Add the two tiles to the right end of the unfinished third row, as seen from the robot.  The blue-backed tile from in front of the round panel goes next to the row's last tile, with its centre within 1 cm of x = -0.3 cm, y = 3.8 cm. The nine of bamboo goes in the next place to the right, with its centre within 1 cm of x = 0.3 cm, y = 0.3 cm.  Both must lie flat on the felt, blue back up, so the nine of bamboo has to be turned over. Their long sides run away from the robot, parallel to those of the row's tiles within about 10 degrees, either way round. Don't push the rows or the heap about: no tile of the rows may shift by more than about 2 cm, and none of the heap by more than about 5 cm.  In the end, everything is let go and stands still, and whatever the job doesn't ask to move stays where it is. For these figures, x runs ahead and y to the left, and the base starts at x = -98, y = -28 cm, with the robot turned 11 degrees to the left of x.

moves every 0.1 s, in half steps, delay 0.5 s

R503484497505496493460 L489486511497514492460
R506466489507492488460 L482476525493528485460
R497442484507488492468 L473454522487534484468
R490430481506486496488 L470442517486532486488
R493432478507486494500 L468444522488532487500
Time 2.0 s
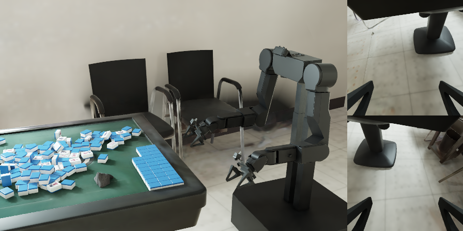C520 R519741786421557478464486592099e625714834 L566738659426555461464517592099e678713695

R498438482507488492500 L470452527489534485500
R499438480507488494500 L472452524489534485500
R499440480507486494500 L473450522489534485500
R499440480507486492500 L473452522489532485500
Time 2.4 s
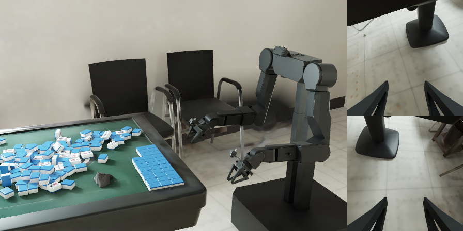C520 R521739785430568478458485589053e622713835 L563736664428563472484524596053e676711688

R498440482507488492500 L472454524489532485500
R497440480507488492500 L474458522489534485500
R499444480507486492500 L476460519487532482500
R501444481507486492500 L478468513488530481500
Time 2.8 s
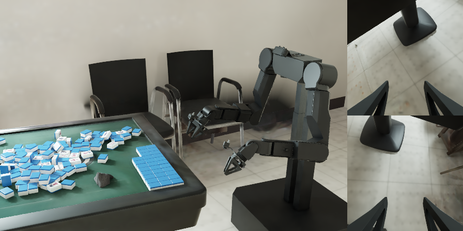C520 R522730783439576478449483585053e616711836 L558728670431571485511531594053e669706678

R501444485507488492500 L474470518488532481500
R501444481507486492500 L477472515488530481500
R500446483508486490500e416436552 L476470512488530481500
R498446482507488492500e378382601 L478472513489530479500
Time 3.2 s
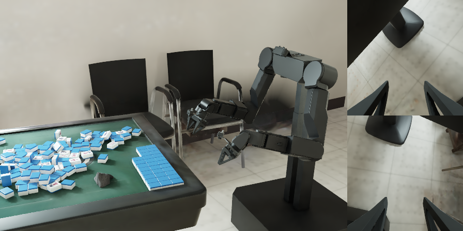C520 R523722781449584479441484579053e608708836 L553719676436577496537535586053e659699670

R493448506521486495500 L475472514489530479500
R500450500517482494500 L474472518488530481500e431424474
R510454478512482490500 L473472522489530479500e431414474
R512460479512484490500e422380515 L477472517484532479500
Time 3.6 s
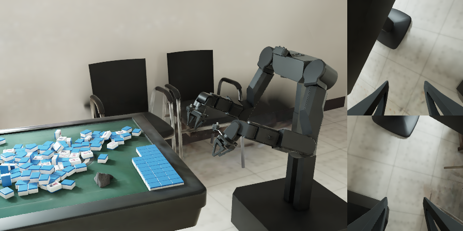C520 R525714777461590479433488573053e598702837 L548712682446584504561536571053e647691664

R503454493514486492500 L476472506486528480500
R501454496512488490500 L477476517489528479500e430408499
R509460488511486487500e452394492 L471474532491530478500e422396509
R503460493512488490500e456392487 L472468524484532479500
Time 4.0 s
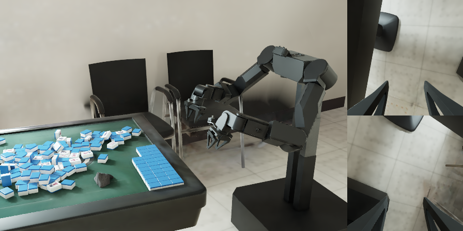C520 R525705777471594483427489567053e577679852 L544705688459591509580531551053e634679660

R493460502514490490500 L471470521486530480500
R496464500513490488500 L472474528489530479500
R500466494512492485500e473406475 L472472524487528478500e423390561
R498462493513492488500e475400469 L471466521486528480500e427384575
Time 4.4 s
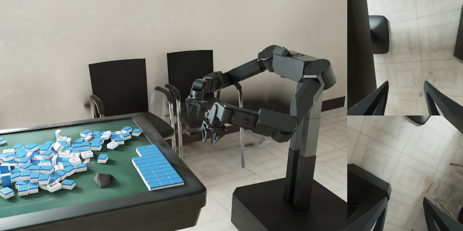C520 R527698774481597487420492560053e566661853 L541700690472596509591524533053e622664658

R494458493514490490500 L470462510482528480500
R496478494508494495500 L479482511492512488500
R497496490 L490482486487502495500
R501504496 L500500496
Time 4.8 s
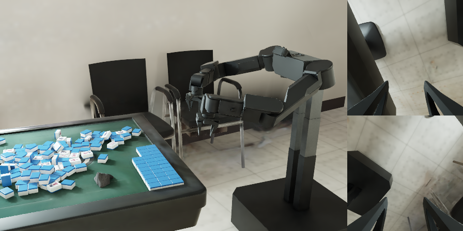C520 R529689772494600494414498551053e558640850 L536692697489599506599511503053e606643666

R501506496 L504514489
R501506496 L502506494
R501506496 L501506496
R501504496 L501506498
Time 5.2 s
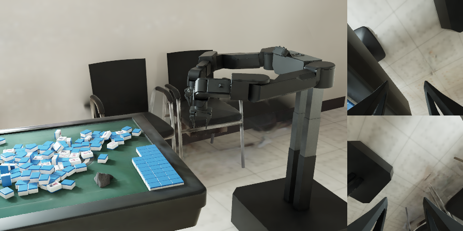C520 R528682771499600500411500547053e555627846 L531685702498600500599502486053e595621680

hold
hold
hold
hold
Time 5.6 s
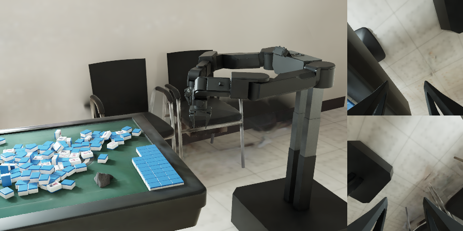C520 R528683771499600500412499547053e555626846 L531685701499600500599501487053e595620680

B505500501
B510500501
B515500501
B519500500
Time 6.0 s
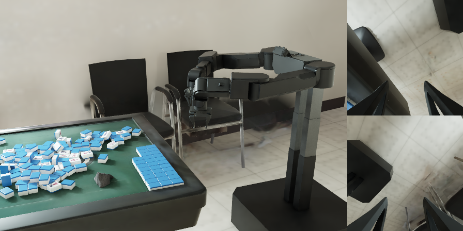C520 R528683771500600501411499546053e554627845 L531686700499600500599501487053e594620680

B521500500
B521500500
B521500500
B521500500
B521500500
B521500500
B521500500
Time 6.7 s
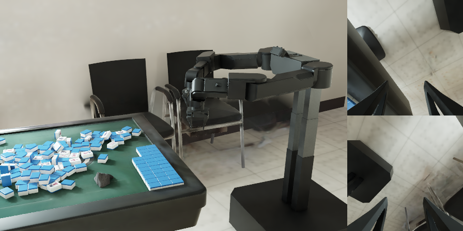C520 R525683770500600501411499546053e551627844 L528686699499600500599501488053e591620679

B521500500
B521500500
B521500500
B521500500
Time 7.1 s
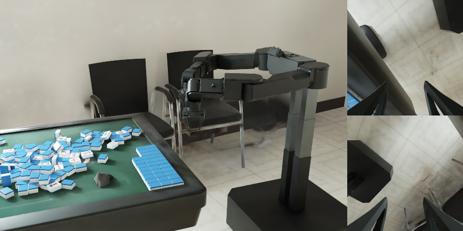C520 R520683768500600501411499546053e546627842 L523686697499600500599501488053e586620677

B521500500
B521500500
B521500500
B521500500
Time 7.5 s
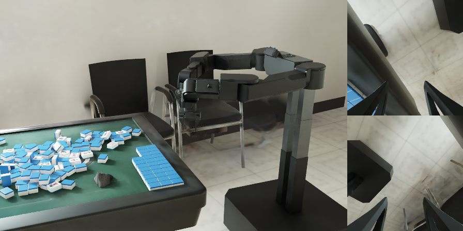C520 R515683766500600501411499546053e541627840 L518686695499600500599501488053e581620675

B520500500
B520500500
B520500500
B521500500
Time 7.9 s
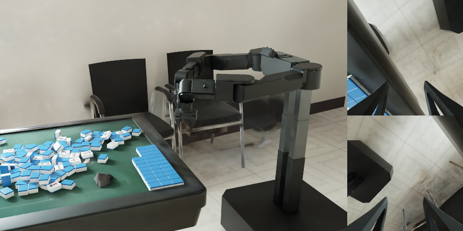C520 R510683764500600501411499546053e537627838 L513686693499600500599501488053e577620673

B521500500
B521500500
B521500500
B521500500
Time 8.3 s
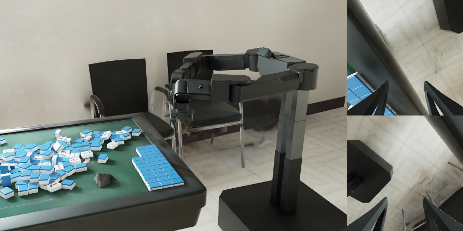C520 R506683762500600501411499546053e532627837 L508686691499600500599501488053e572620672

B521500500
B521500500
B521500500
B521500500
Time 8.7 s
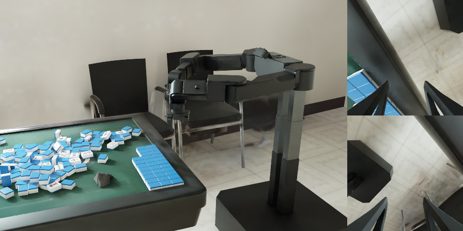C520 R501683761500600501411499546053e527627835 L504686690499600500599501488053e567620670

B521500500
B521500500
B521500500
B521500500
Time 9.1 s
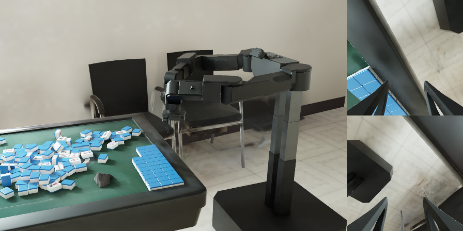C520 R496683759500600501411499546053e523627833 L499686688499600500599501488053e562620668

B521500500
B521500500
B521500500
B521500500
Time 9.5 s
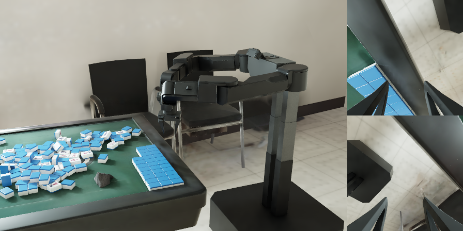C520 R492683757500600501411499546053e518627831 L494686686499600500599501488053e558620666

B520500500
B520500500
B520500500
B521500500
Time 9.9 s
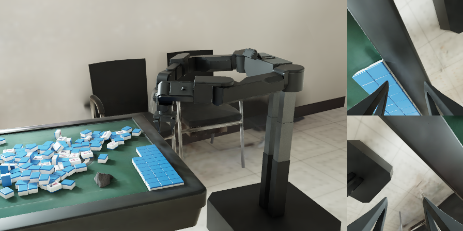C520 R487683755500600501411499546053e514627830 L490686684499600500599501488053e554620665

B521500500
B521500500
B521500500
B521500500
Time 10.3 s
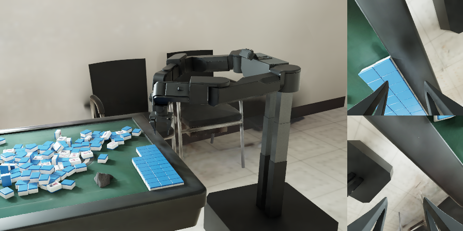C520 R483683754500600501411499546053e509627828 L485686683499600500599501488053e549620663

B521500500
B521500500
B521500500
B521500500
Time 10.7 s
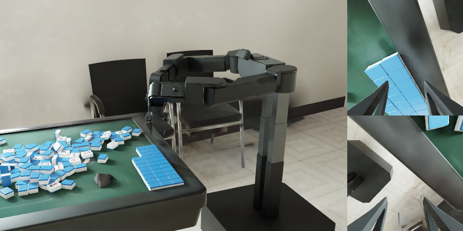C520 R477683752500600501411499546053e504627826 L480686681499600500599501488053e544620661

B521500500
B521500500
B521500500
B521500500
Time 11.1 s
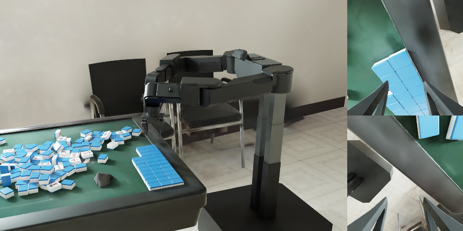C520 R473683750500600501411499546053e499627824 L475686679499600500599501488053e539620659

B521500500
B521500500
B521500500
B520500500
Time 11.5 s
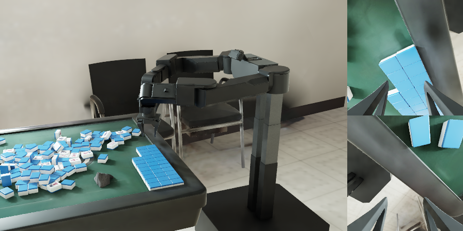C520 R468683748500600501411499546053e494627822 L471686677499600500599501488053e534620657

B520500500
B520500500
B521500500
B521500500
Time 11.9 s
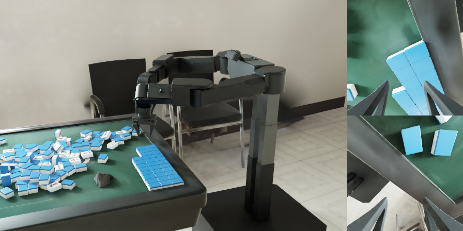C520 R464683746500600501411499546053e490627821 L467686676499600500599501488053e530620656

B521500500
B521500500
B521500500
B521500500
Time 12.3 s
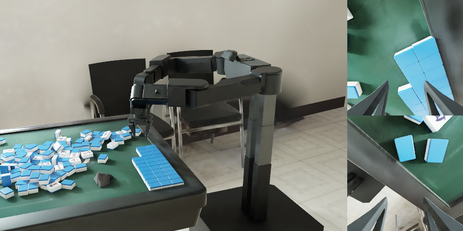C520 R459683745500600501411499546053e485627819 L461686674499600500599501488053e525620654

B521500500
B521500500
B521500500
B521500500
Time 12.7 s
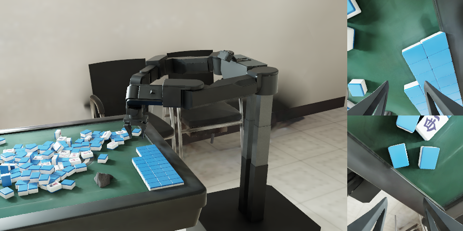C520 R454683743500600501411499546053e480627817 L457686672499600500599501488053e520620652

B521500500
B521500500
B521500500
B521500500
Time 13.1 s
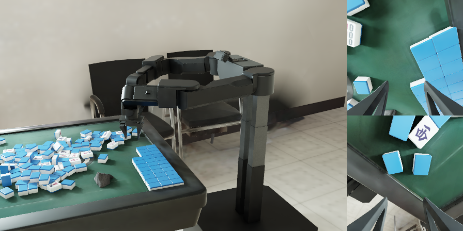C520 R449683741500600501411499546053e476627815 L452686670499600500599501488053e515620650

B521500500
B521500500
B521500500
B521500500
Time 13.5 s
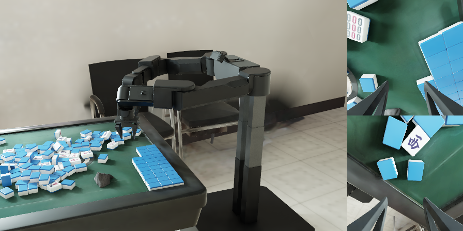C520 R445683739500600501411499546053e471627814 L447686668499600500599501488053e511620648

B520500500
B520500500
B520500500
B521500500
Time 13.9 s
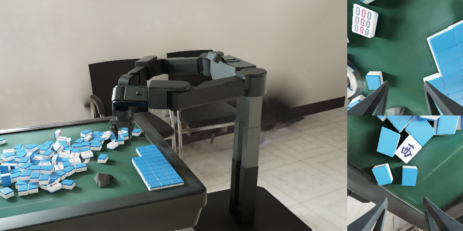C520 R440683737500600501411499546053e466627812 L443686666499600500599501488053e506620647

B521500500
B521500500
B521500500
B521500500
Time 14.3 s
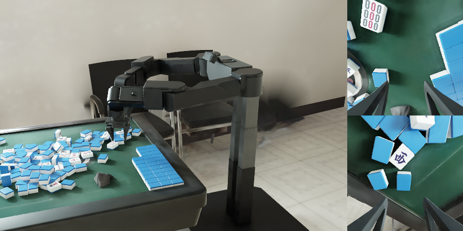C520 R435683736500600501411499546053e461627810 L438686665499600500599501488053e501620645

B521500500
B521500500
B521500500
B521500500
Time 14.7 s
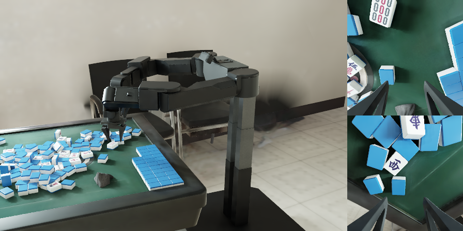C520 R430683734500600501411499546053e457627808 L433686663499600500599501488053e497620643

B521500500
B521500500
B521500500
B521500500
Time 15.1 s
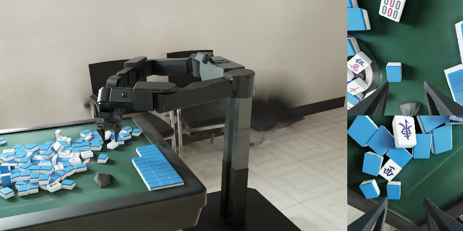C520 R426683732500600501411499546053e453627807 L429686661499600500599501488053e493620641

B521500500
B520500500
B520500500
B520500500
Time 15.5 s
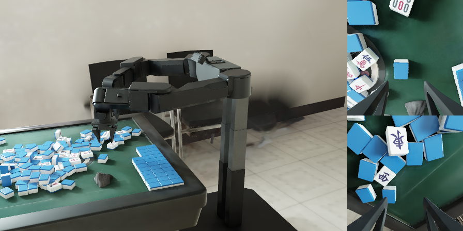C520 R421683730500600501411499546053e447627805 L424686659499600500599501488053e487620639

B521500500
B516500500
B511500500
B506500500
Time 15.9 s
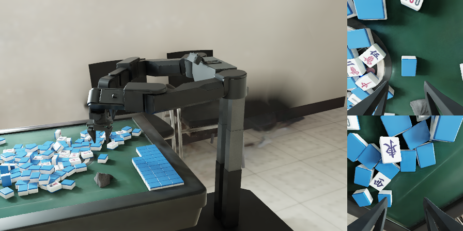C520 R416683728500600501411499546053e443627803 L419686657499600500599501488053e483620638

hold
hold
hold
L516524497
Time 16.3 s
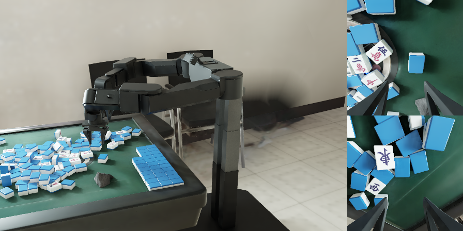C520 R412683727500600501411499546053e439627801 L415686656499600500599501488053e478620636

L530548494500502500500
L537546493499506497500
L533542487e515508471
L524532498e512498481
L524524494496508500500
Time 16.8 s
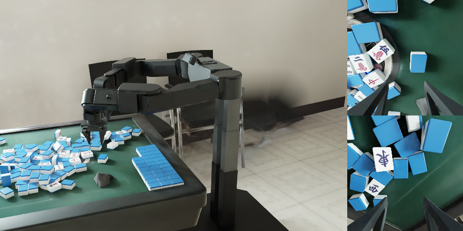C520 R411683727500600501411499546053e438627801 L414686656499600500599501489053e478621635

L515514493
L510516495
L507522498
L507520503e499494502
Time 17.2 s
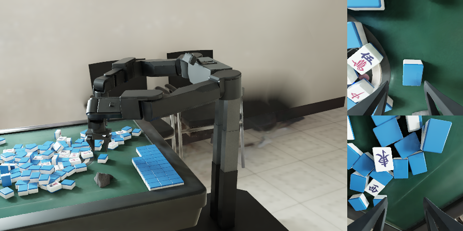C520 R411683727500600501411499546053e438627801 L419696656500600500599500488053e480625631

L504508501e499482504
L504504489496504500500
L499502497
L501508503
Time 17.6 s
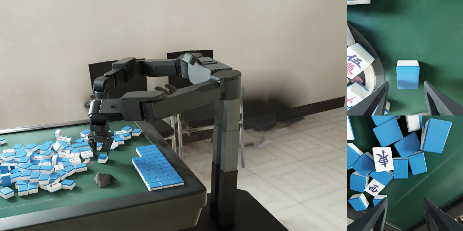C520 R411683727500600501411499546053e438627801 L420700654499600498599500486053e481625629

L500508504e495490507
L502506505e495484509
L508502497
L503494499
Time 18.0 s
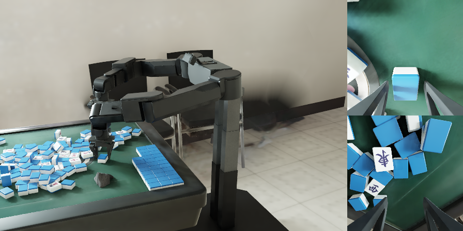C520 R411683727500600501411499546053e438627801 L421703654500600499599500486053e480625630

L502496505
L502494505
L502494505
L501496503
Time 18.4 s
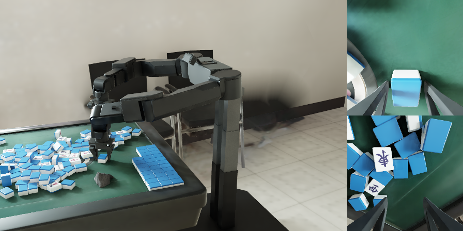C520 R411683727500600501411499546053e438627801 L421706653499600500599501487053e480625630

L499496502
hold
hold
L500498500500500500469
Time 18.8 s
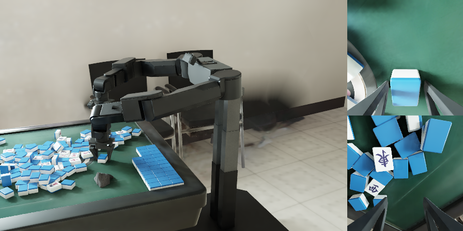C520 R411683727500600501411499546053e438627801 L421706654499600500599501486053e480624631

L500500500500500500469
L500500500500500500480
L500500500500500500490
L500500500500500500490
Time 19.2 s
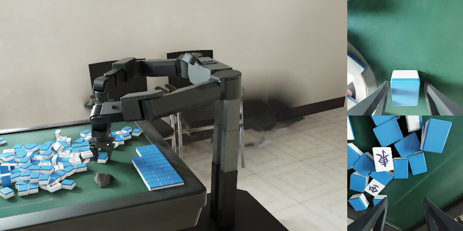C520 R411683727500600501411499546053e438627801 L421705654499600500599501486053e480624631

L500500500500500500490
L503460499500496500490
L504422500500492500490
L505428491497480503490
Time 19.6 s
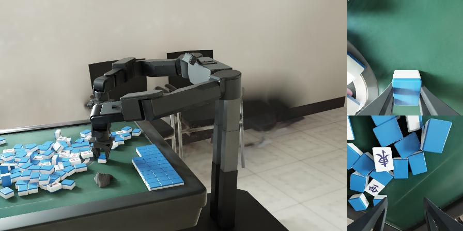C520 R411683727500600501411499546053e438627801 L421705654499600500599501486033e480623630

L515462482495464502490
L534502479493464497490
L541514492498464495490
L537508499501466498490
L532500499501466498490
L532498499501464498490
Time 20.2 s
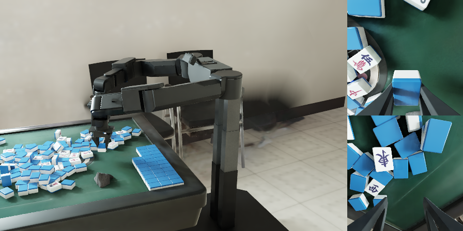C520 R411683727500600501411499546053e438627801 L421692657497600501600503499033e482615629

L530502499498464499490
L533502502501464498490
L533500502503464499490
L532498501503464499490
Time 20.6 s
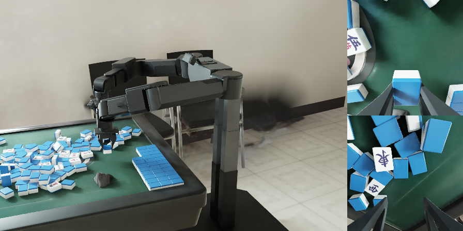C520 R411683727500600501411499546053e438627801 L427695656499600499596501527033e486612624

L532498501501464498490
L530498505502466501490
L529496507502466501490
L532496506503464499490
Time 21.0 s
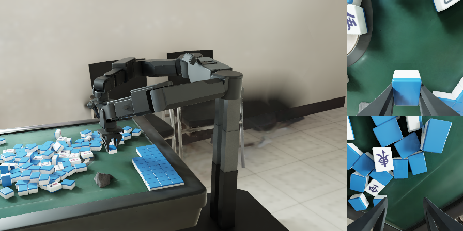C520 R411683727500600501411499546053e438627801 L431695656499600499584502553033e490612619

L527496508502464501490
L527496508504464501490
L529498509504464500490
L529498509504464500490
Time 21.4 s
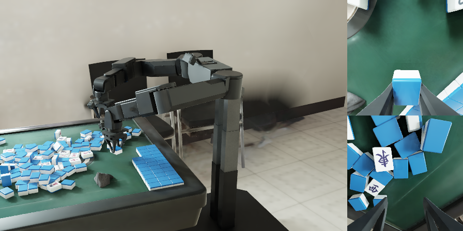C520 R411683727500600501411499546053e438627801 L436696656499600498569502573033e493612615

L529500509504464501490
L530502511504464500490
L531502509503464499490
L526502510502464501490
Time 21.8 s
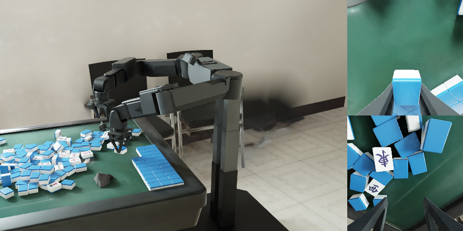C520 R411683727500600501411499546053e438627801 L441695656500600497542503591033e495612613

L526502510504464500490
L526502510504468500490
L521502508504472501490
L517500506504478501490
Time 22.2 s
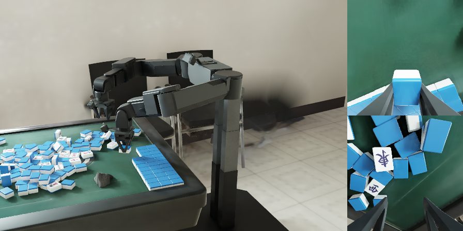C520 R411683727500600501411499546053e438627801 L446695657500600497514503599033e497613611

L517500506504478500490
L516502504504476500490
L516502504504476501490
L511502504504484500490
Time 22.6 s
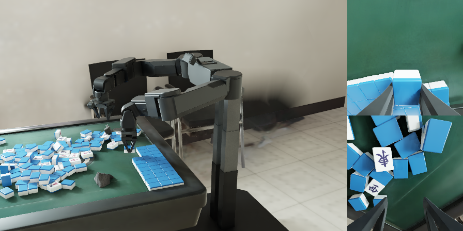C520 R411683727500600501411499546053e438627801 L451695657500600497488503599033e497617610

L507500505504494500490
hold
hold
hold
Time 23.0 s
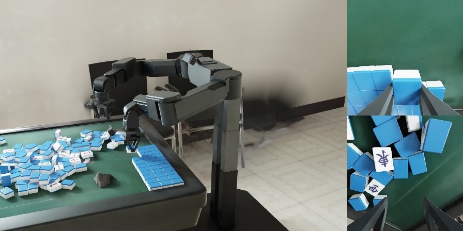C520 R411683727500600501411499546053e438627801 L454695658500600497472503596033e497621609

hold
hold
hold
hold
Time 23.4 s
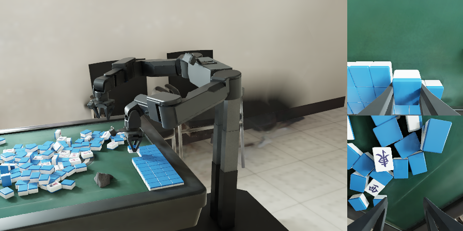C520 R411683727500600501411499546053e438627801 L455696659500600498468502595033e498623609

hold
R511504472 L500512500
R520508446 L502524501
R529514423 L502530501
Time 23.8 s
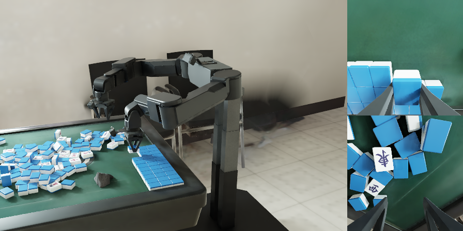C520 R411683727500600501411499546053e437627800 L455696658500600499467501594033e498624609

R531518422e481480426 L501528498
R526518431500500500500e484470428 L495524496
R515504444 L493522495
R504492456 L493516495
R507498464 L494512493
R505502470e497464458 L496508494
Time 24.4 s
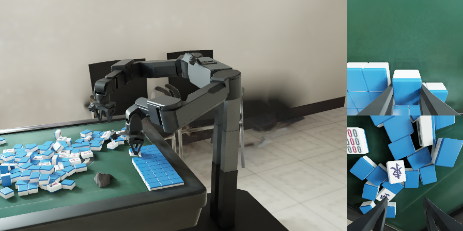C520 R415685716500600499412501547053e435627793 L456700659501600500468500595033e498627609

R508504467e498456454 L495506496
R499492474504498506500 L497506497
R498492478 L497506497
R501498485e502468473 L497506497
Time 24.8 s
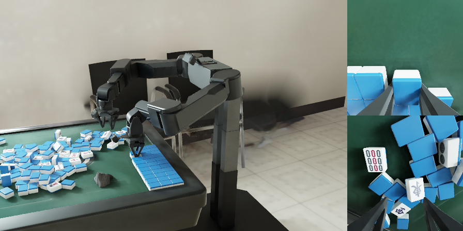C520 R419687706500600500412500547053e433625781 L457703660500600500468500595033e498630609

R501500485e502462471 L497504497
R494492487504500506500 L497504497
R496492483 L497506497
R503498486 L499504497
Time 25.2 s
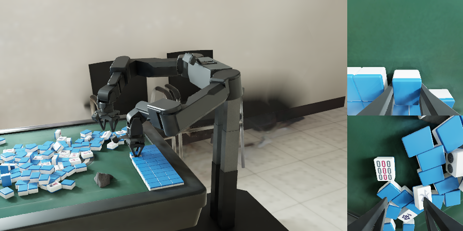C520 R421688700500600500412500547053e433620775 L457704660500600500468500595033e498630609

R502498490e503476482 L499502497
R500498496e503476486
R491490501
R492488499
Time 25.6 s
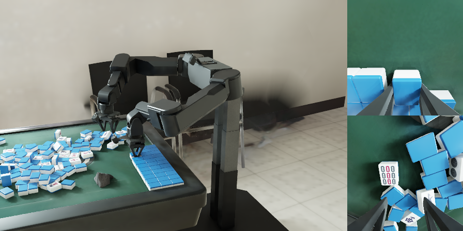C520 R422689697500600500412501547053e433617771 L457704660500600500468500595033e498631609

R494492500
R494492498
R496494499
hold
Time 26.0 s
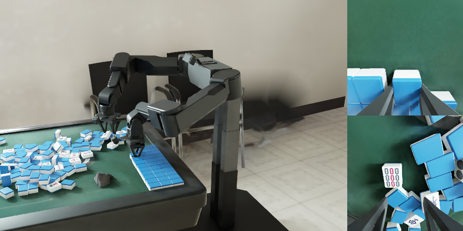C520 R423690696502600500412501548053e433615768 L457705659500600500468500595033e498631609

hold
hold
hold
hold
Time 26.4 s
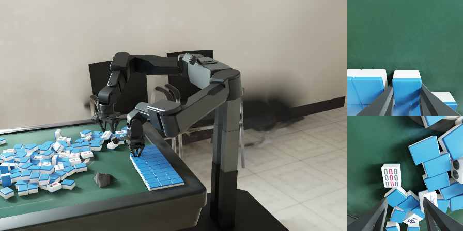C520 R422689696500600500412501548053e433614768 L457705659500600499467501595033e498631609

hold
hold
L498500499500502500514
L498500499500502500509
L500498500500500500506
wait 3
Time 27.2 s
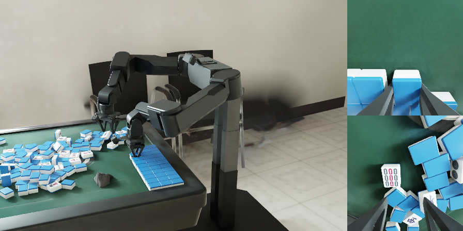C520 R422689696500600500412500548053e433614768 L457705659500600500467500595034e498631609

L502488501
L502476501
L499462502
Re504478491 L497450501
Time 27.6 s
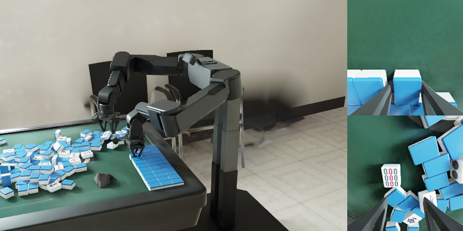C520 R422689696500600500412500548053e433614768 L456705659500600500467500595042e498631609

R511522483e502490471 L507452494509508510500
R520538469503496503500 L511460483517512517500
R530546464 L516470474515508516500
R527556480502498494500 L515466471516508519500
R513560494 L517460478521514523500
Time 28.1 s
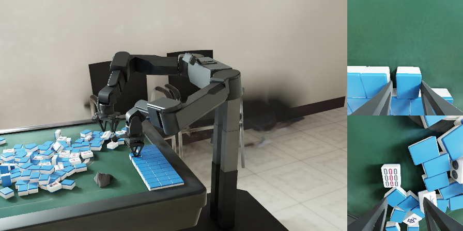C520 R422689695501600500412501548053e433614767 L456701658501600499466501594042e499629608

R506554502 L519462467522510521500
R507546505 L518470468519508518500
R507536503 L513474482515508516500
R506524500 L512484492509506510500
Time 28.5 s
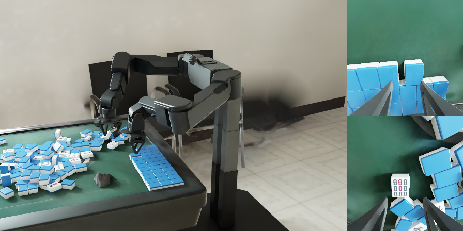C520 R425693689498600500411499546053e434614761 L457694655491599509473489596042e509625601

R507518503 L511486493506504507500
R507514503 L510486497508506507500
R507514503 L510484491510504508500
R507514503 L511486487508502507500
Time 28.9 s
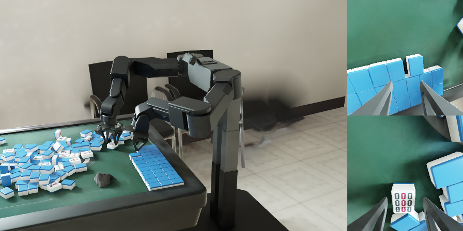C520 R425700688499600500411499546053e433618758 L459688650479595523483473595042e524625592

R507514503 L510486491508504507500
R507510503 L509486493508504507500
R504504501 L508490490507500505500
L507494494
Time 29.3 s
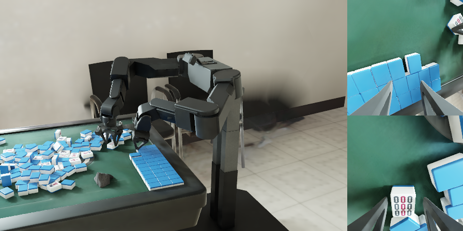C520 R425701688499600500412499547053e433619757 L460685648475592529488467594042e531625590

L503496499
L504496501
L504496501
L504496501
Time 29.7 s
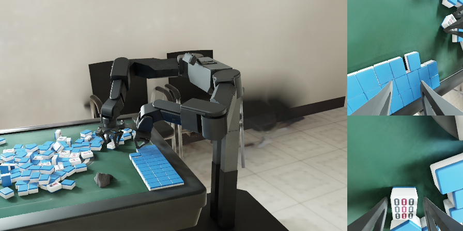C520 R426703689499600501412499547053e433620757 L461683646472590534493463593042e537626588

hold
hold
hold
hold
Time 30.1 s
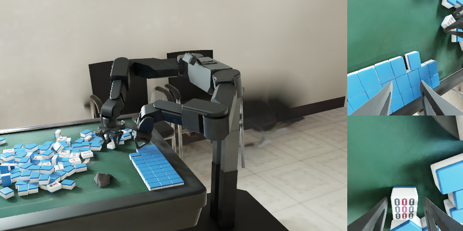C520 R426703689499600500412499547053e433620757 L461683645471589535493462592042e538626588

hold
hold
hold
hold
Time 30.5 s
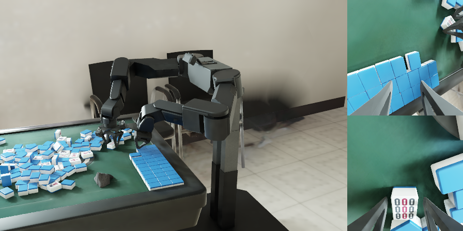C520 R426703689500600500412499547053e433620757 L461682645471589535492461592042e539626588

R500500500500500500469 L500500500500500500528
R500500500500500500469 L500500500500500500528
R500500500500500500482 L498500499499500502517
R500500500500500500490
R500500500500500500490
R500500500500500500490
hold
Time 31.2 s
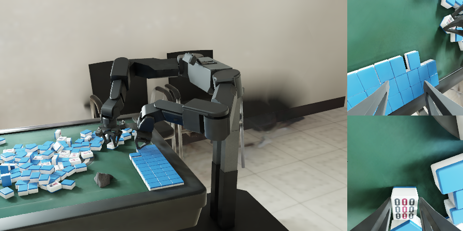C520 R426703689500600500412499547037e433620757 L461682645471589535493461592059e539626588

R500470500492494503490 L497494503505504504500
R501440498485488507490 L493490508509506510500
R503430499484486509490 L491492501507502509500
R497430492477482515490 L490494498510504508500
R505444482470476516490 L484490502515506512500
R515458489471474515490 L481490495515502512500
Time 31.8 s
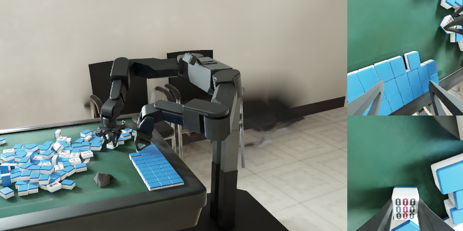C520 R426703688500600500411500546033e433619758 L461682646470588536494461592068e539626588

R511462489470474516490 L480490490515500512500
R511460487468474516490e499508553 L479490492514502514500e515524499
R513460488468474516490e501510554 L481492493515502512500e513528499
R515466489467476513490 L479494494515502512500
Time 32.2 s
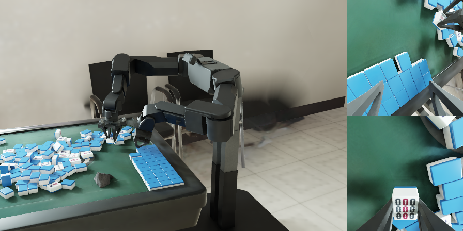C520 R426696688495599490408499539033e433616763 L461680649467584543503455589068e541627587

R518476492472476513490 L478490491512502513500
R516470491471476515490 L478490491514502514500
R514468490470476516490 L479494492515502512500
R514468492471476515490 L478496490515502512500
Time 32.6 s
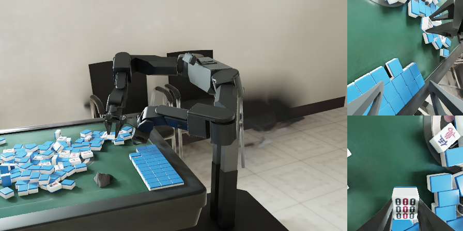C520 R427690685486593466402493519033e433616773 L458677652461573556514445582068e544630587

R514470492472476513490 L478494491515502512500
R512468492469476514490 L477496493515502512500e496532505
R510470491468476516490e505522536 L477496498515504512500e493536506
R511470494471478515490 L476496502515504512500
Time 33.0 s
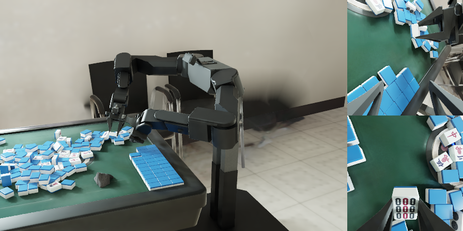C520 R429686682485582445401484504033e433618780 L456674654458563565526439575068e545634587

R510470491472478513490 L474494507515506512500
R505466491470478516490 L474494507516506515500
R502466490470478516490 L473498505517506513500
R498472495471480515490 L473500505515506512500
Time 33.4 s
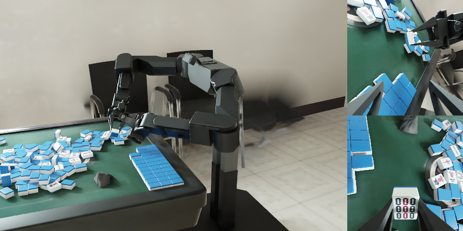C520 R432682680489567427404473490033e434620786 L454672654455551573535435567068e546638587

R489470494470482516490 L472498506517504513500
R489470494470482516490 L474498507517504513500e477542515
R490470492471482515490 L474502505515506510500e477544517
R490472492471482515490 L474500507517506513500
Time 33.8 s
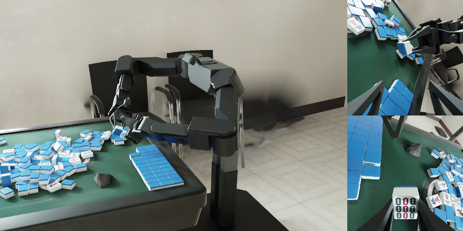C520 R436678677499550413411460478033e434624790 L452670656456539581547433558068e545642588

R493472491470482516490e500524500 L473498505517506513500
R494474489475482516490e501524498 L473500503515504510500
R496474488476486512490 L473502503512502509500
R495472485479488511490 L479502505511502506500
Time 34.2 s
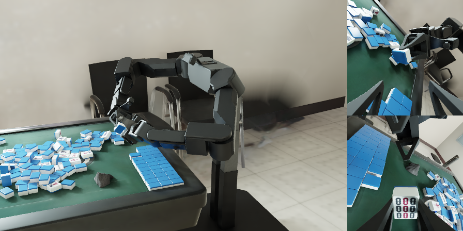C520 R439674675511531406420446473033e435627791 L450668658458525587557433547068e542648590

R499474487481488512490 L479502505511502506500
R496476488481488512490 L479500505512504507500
R498476489479486511490 L478502507512504507500e476536523
R494482489486492508490 L481504504507500503500e483530517
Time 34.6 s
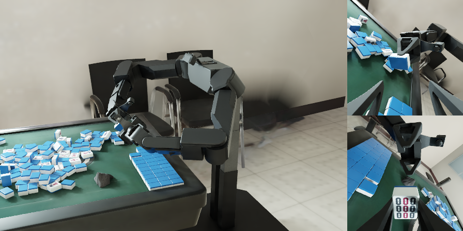C520 R439671675523515404430434473033e435631791 L448666659461513591566435537068e538654592

R491486490 L487506501
R493486495 L490504498
R495484496 L490502498
R495484496 L490504498
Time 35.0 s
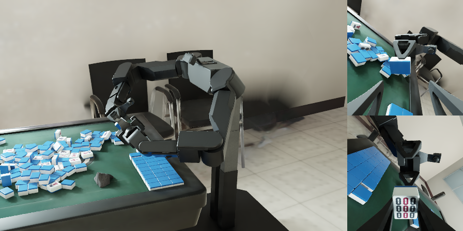C520 R441668674534504406438426475033e434633789 L446665660464504593571437530068e535657594

R495484496 L491502501
R497488497 L494500504
R497492497 L497498503
R498494499
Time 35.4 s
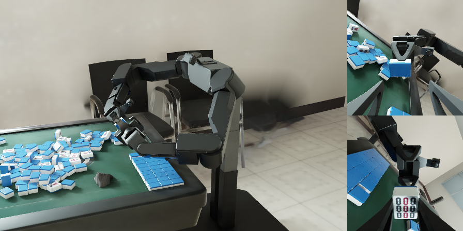C520 R441668673536502407440424475033e434634787 L446665661465501594572437528068e534660596

hold
hold
hold
L490502520
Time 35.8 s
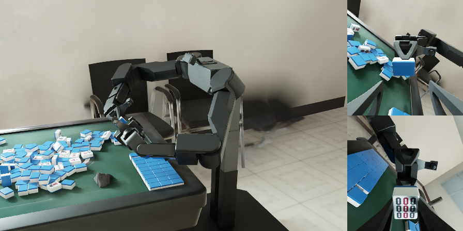C520 R440667673535501407440424476033e434634787 L445666661464501593571436528068e534660596

L483504534
L486502536
L492502531
L494502526
L496498528
L500498523
L501496520e493512508
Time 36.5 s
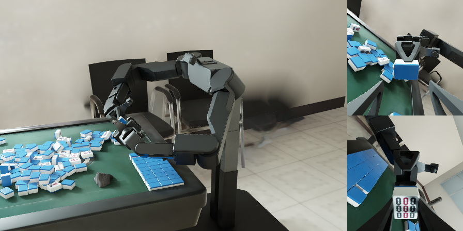C520 R440667673535501406440424476033e434634787 L442667664464501593571436529068e532662597

L500496522e495512509
L502490524
L505498526
L505498526
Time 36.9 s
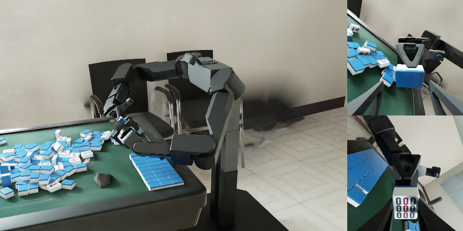C520 R440667673535501406440424476033e434634787 L440668667463501593570435529068e529663599

L507498522
L509496516
L510498512
L509498510
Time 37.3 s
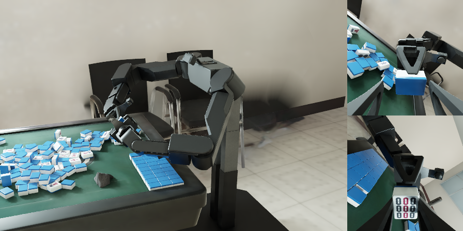C520 R440667673535501406440424476033e434634787 L438667670462502593571436530068e527665600

L509498510
L509498510
L507500509
L504500506
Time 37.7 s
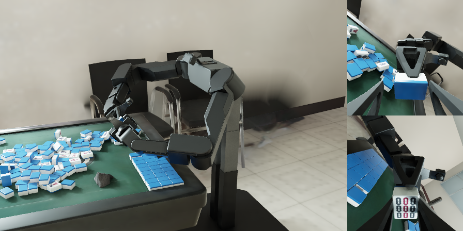C520 R440667673535501406440424476033e434634787 L438667672463502593571436530068e527665601

L503502503
hold
hold
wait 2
L500500500500500500465
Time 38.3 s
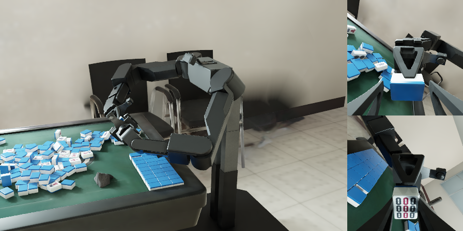C520 R440667673535501406440424476033e434634787 L438667673464501593571436529068e527665601

L500500500500500500465
L500498500500500500478
L500500500500500500490
L500500500500500500490
L500500500500500500490
hold
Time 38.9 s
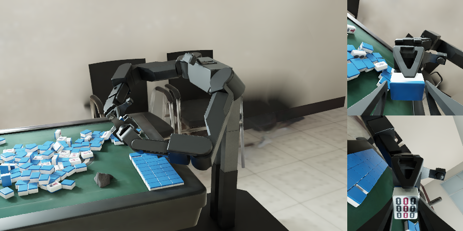C520 R440667673535501406440424476033e434634787 L439667673464501593571436529050e527665601

hold
hold
hold
R500500500500500500527
R500500500500500500527
R500500500500500500520
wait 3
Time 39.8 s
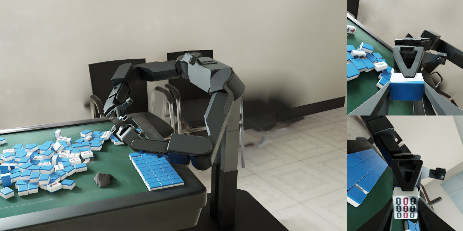C520 R440667673535501406440424476036e434634787 L439667673464501593572436529044e527665601

hold
R491500522
R483500545
R468502567 L504506500487506499490
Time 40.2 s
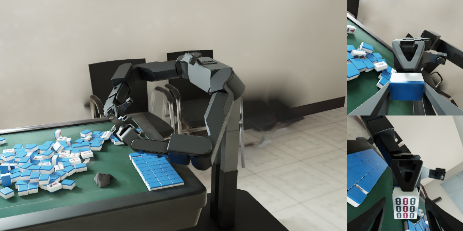C520 R440667673535501406440424477058e434634788 L439667673464501593571436529044e527665601

R466502577 L508512497474510501490
R480502559 L505506493476506502490
R483498556 L501494487480504503490
R485498563 L507504488473508503490
R478502564 L506504485474506501490
R474504567e522496553 L504498484475506503490
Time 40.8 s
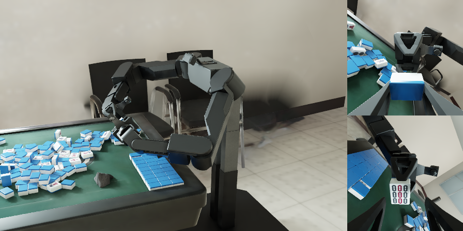C520 R436666681535500407440424477058e436633794 L440669674467507594572437530044e526665601

R476506568e522498549 L508502486471508502490
R470498561 L508502486476506502490
R477508538503506499500 L508502486471508504490
R487510512 L511508483465510502490
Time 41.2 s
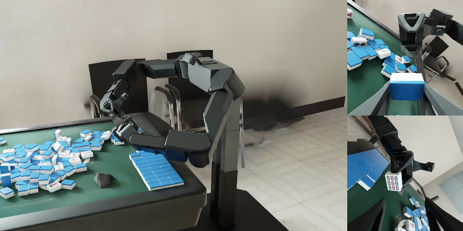C520 R433665691536499407440423478058e438631802 L441672675472520594574442534044e524662600

R497508503 L510506485463512501490
R497506503 L510506485463512503490
R497508503 L509506486463510503490e488476498
R497508501 L511506489463512503490e487476499
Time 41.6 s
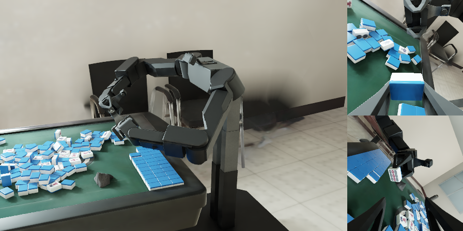C520 R429665704536500407441423477058e442630811 L442675674479539590576449540044e522656599

R497506501 L510502495467514502490
R497506501 L506500496464514504490
R499504502 L506504500464514504490
L509506504465516502490
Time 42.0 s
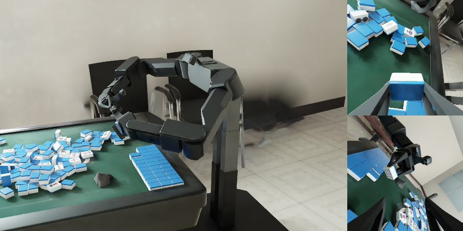C520 R428665705536500407441423477058e442630812 L445679672486562578580461545044e519651598

L509506504465516502490e467442507
L507506503465514502490e465432508
L506508496461516502490
L506516500463516501490
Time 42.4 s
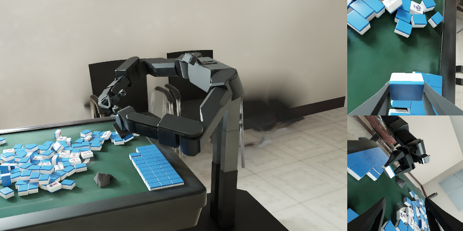C520 R428666705535500406440423477058e443630812 L447682669492580559584473548044e516646599

L504520506468514501490
L504518506472512500490e464448523
L497508503478510502490e467436520
L496502494478510502490
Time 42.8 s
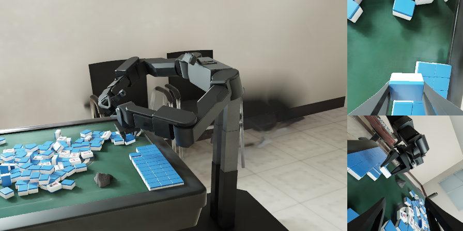C520 R428666705535500406440423477058e443630812 L449686668497593537588485545044e511637600

L498506499484506503490
L500510500485506501490e475460520
L501510503485506501490e474450524
L494500498482508502490
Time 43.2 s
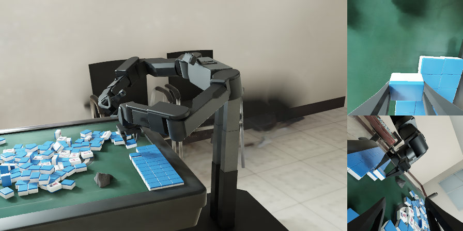C520 R428666705535500406440423477058e443630812 L450692668500599516591493540044e504633604

L496496505493506502490
Le493484508
L499496497e497486503
L497490497
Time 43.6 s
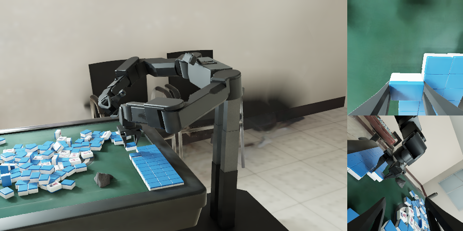C520 R428666705535500406440423477058e443630812 L451695667500600505593498537044e500626607

L496488500
L495490502
L496492500
L497494501
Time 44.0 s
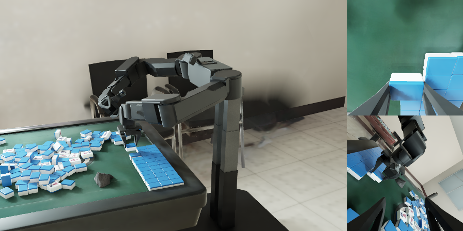C520 R428666705535500406440423477058e443630812 L450696667500600500594500534044e497622610

L499496502
hold
hold
hold
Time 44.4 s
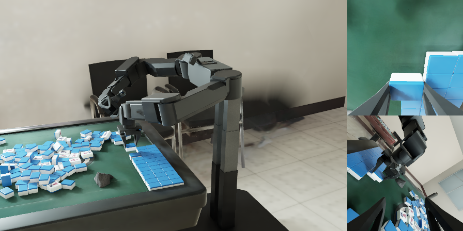C520 R428666705535500406440423477058e443630812 L450695667500600499594501534044e497621610

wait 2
L499514504500496500490
L500530506500492500490
L502542505
L506544500e487500512
L506536496e487488512
L502520484494500500490
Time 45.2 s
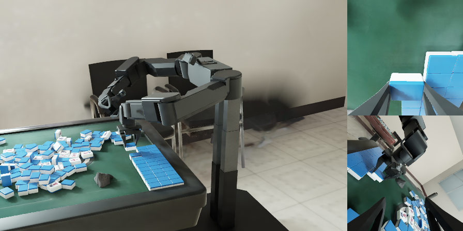C520 R428666705535500406440423477058e443630812 L450695667499600499594501535044e497621610

L496508481
L498510482
L500510477
L504510474
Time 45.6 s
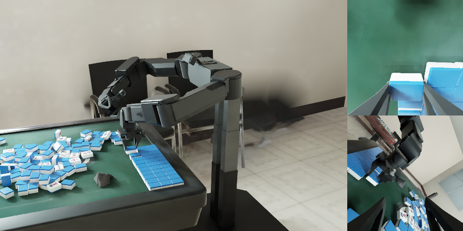C520 R428666705535500406440423477058e443630812 L451701669500600501593500536044e495622611

L504508472e507488494
L504510467e509486493
L504506467
L503506475
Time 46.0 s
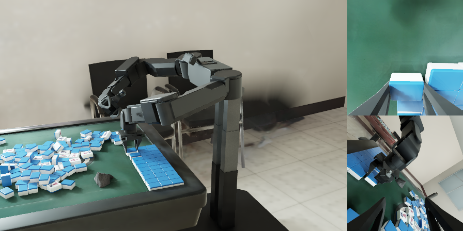C520 R428666705535500406440423477058e443630812 L451702669499600500593501536044e494621612

L504506478
L503506482
L503506482
L503506482
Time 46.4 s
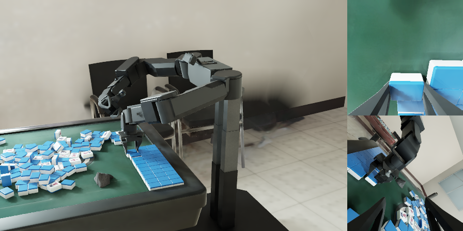C520 R428666705535500406440423477058e443630812 L451703667499600499594501535044e495620612

L503506482
L501504485
L500502494
L500502496
L500502496
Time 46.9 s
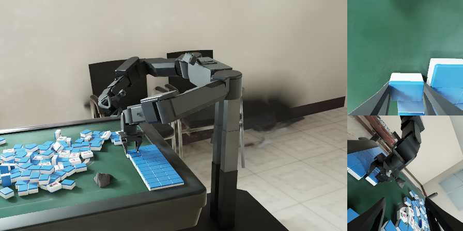C520 R428666705535500406440423477058e443630812 L451703667499600499594501535044e495619612

L500500496
hold
hold
hold
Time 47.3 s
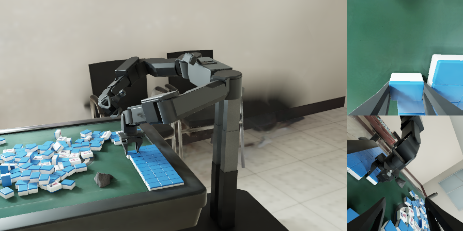C520 R428666705535500406440423477058e443630812 L451703665499600499593501536044e496619611

L500500500500500500514
L500500500500500500509
L500500500500500500506
hold
hold
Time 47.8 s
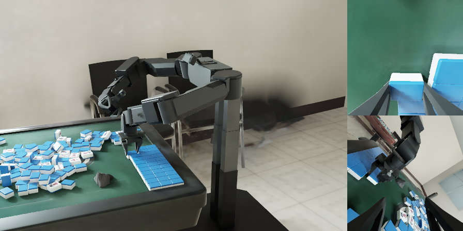C520 R428666705535500406440423477058e443630812 L451703665499600499593501536044e496619611

hold
L502486494
L502470488
L494462487
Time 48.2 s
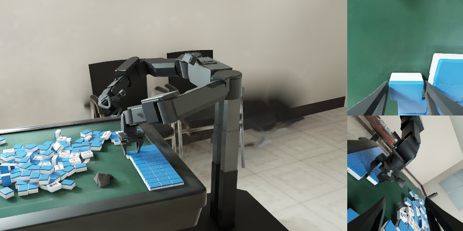C520 R428666705535500406440423477058e443630812 L451703665499600499593501536053e496619611

L486460497
L464474495
L437480485
L419492478501494503500
L420500487
L449516498
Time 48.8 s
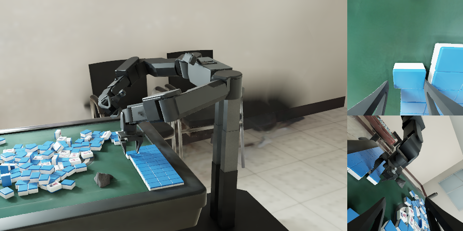C520 R428666705535500406440423477058e443630812 L452700662500600498593501536053e498617610

L471524504
L499526515
L507516520
L511504521
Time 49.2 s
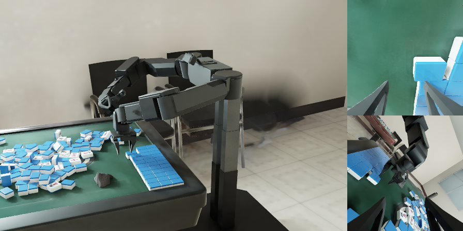C520 R428666705535500406440423477058e443630812 L443698657500600498593500536053e496616612

L519500524
L520500525
L518500520
L513500511
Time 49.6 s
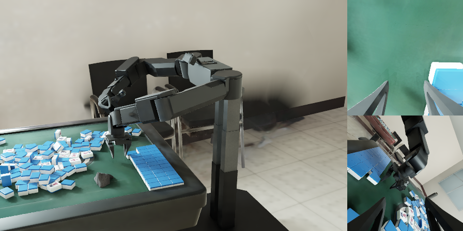C520 R428666705535500406440423477058e443630812 L439702655499600498592501539053e493618614

L508500507
L500470504
L495442502
L493404506
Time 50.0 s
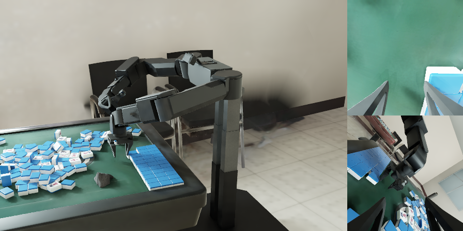C520 R428666705535500406440423477058e443630812 L441702658499600499593502538053e493618614

L489378507
L495418509
L498470510
L507502509
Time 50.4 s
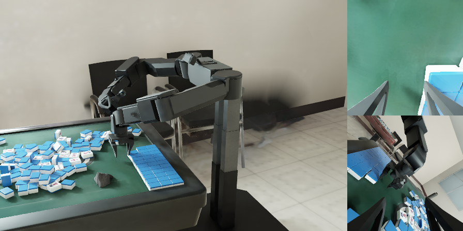C520 R428666705535500406440423477058e443630812 L442701658501600498593500537053e494617613

L507504509
L505502508
L505502508
L505502508
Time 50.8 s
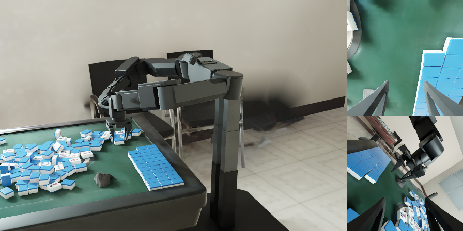C520 R428666705535500406440423477058e443630812 L440683658498600498593503538053e497607613

L502500505
hold
hold
hold
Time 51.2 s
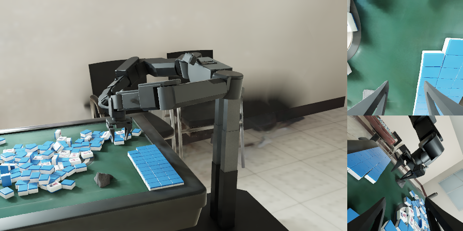C520 R428666705535500406440423477058e443630812 L440683658498600499593502538053e497607612

hold
hold
hold
hold
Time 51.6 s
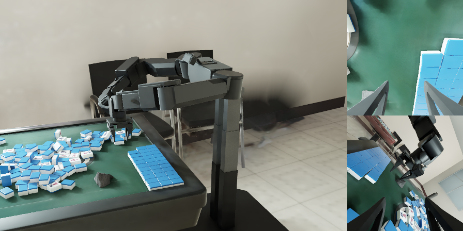C520 R428666705535500406440423477058e443630812 L441684658499600499593502537053e497608612

hold
hold
hold
hold
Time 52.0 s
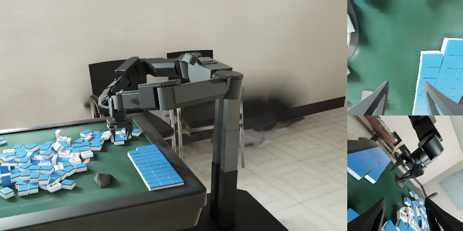C520 R428666705535500406440423477058e443630812 L441684658499600499593502537053e497608612

hold
hold
hold
hold
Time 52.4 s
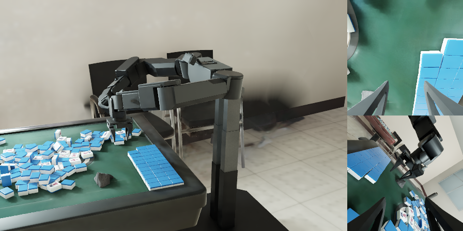C520 R428666705535500406440423477058e443630812 L441684658499600499593501537053e497608612

done
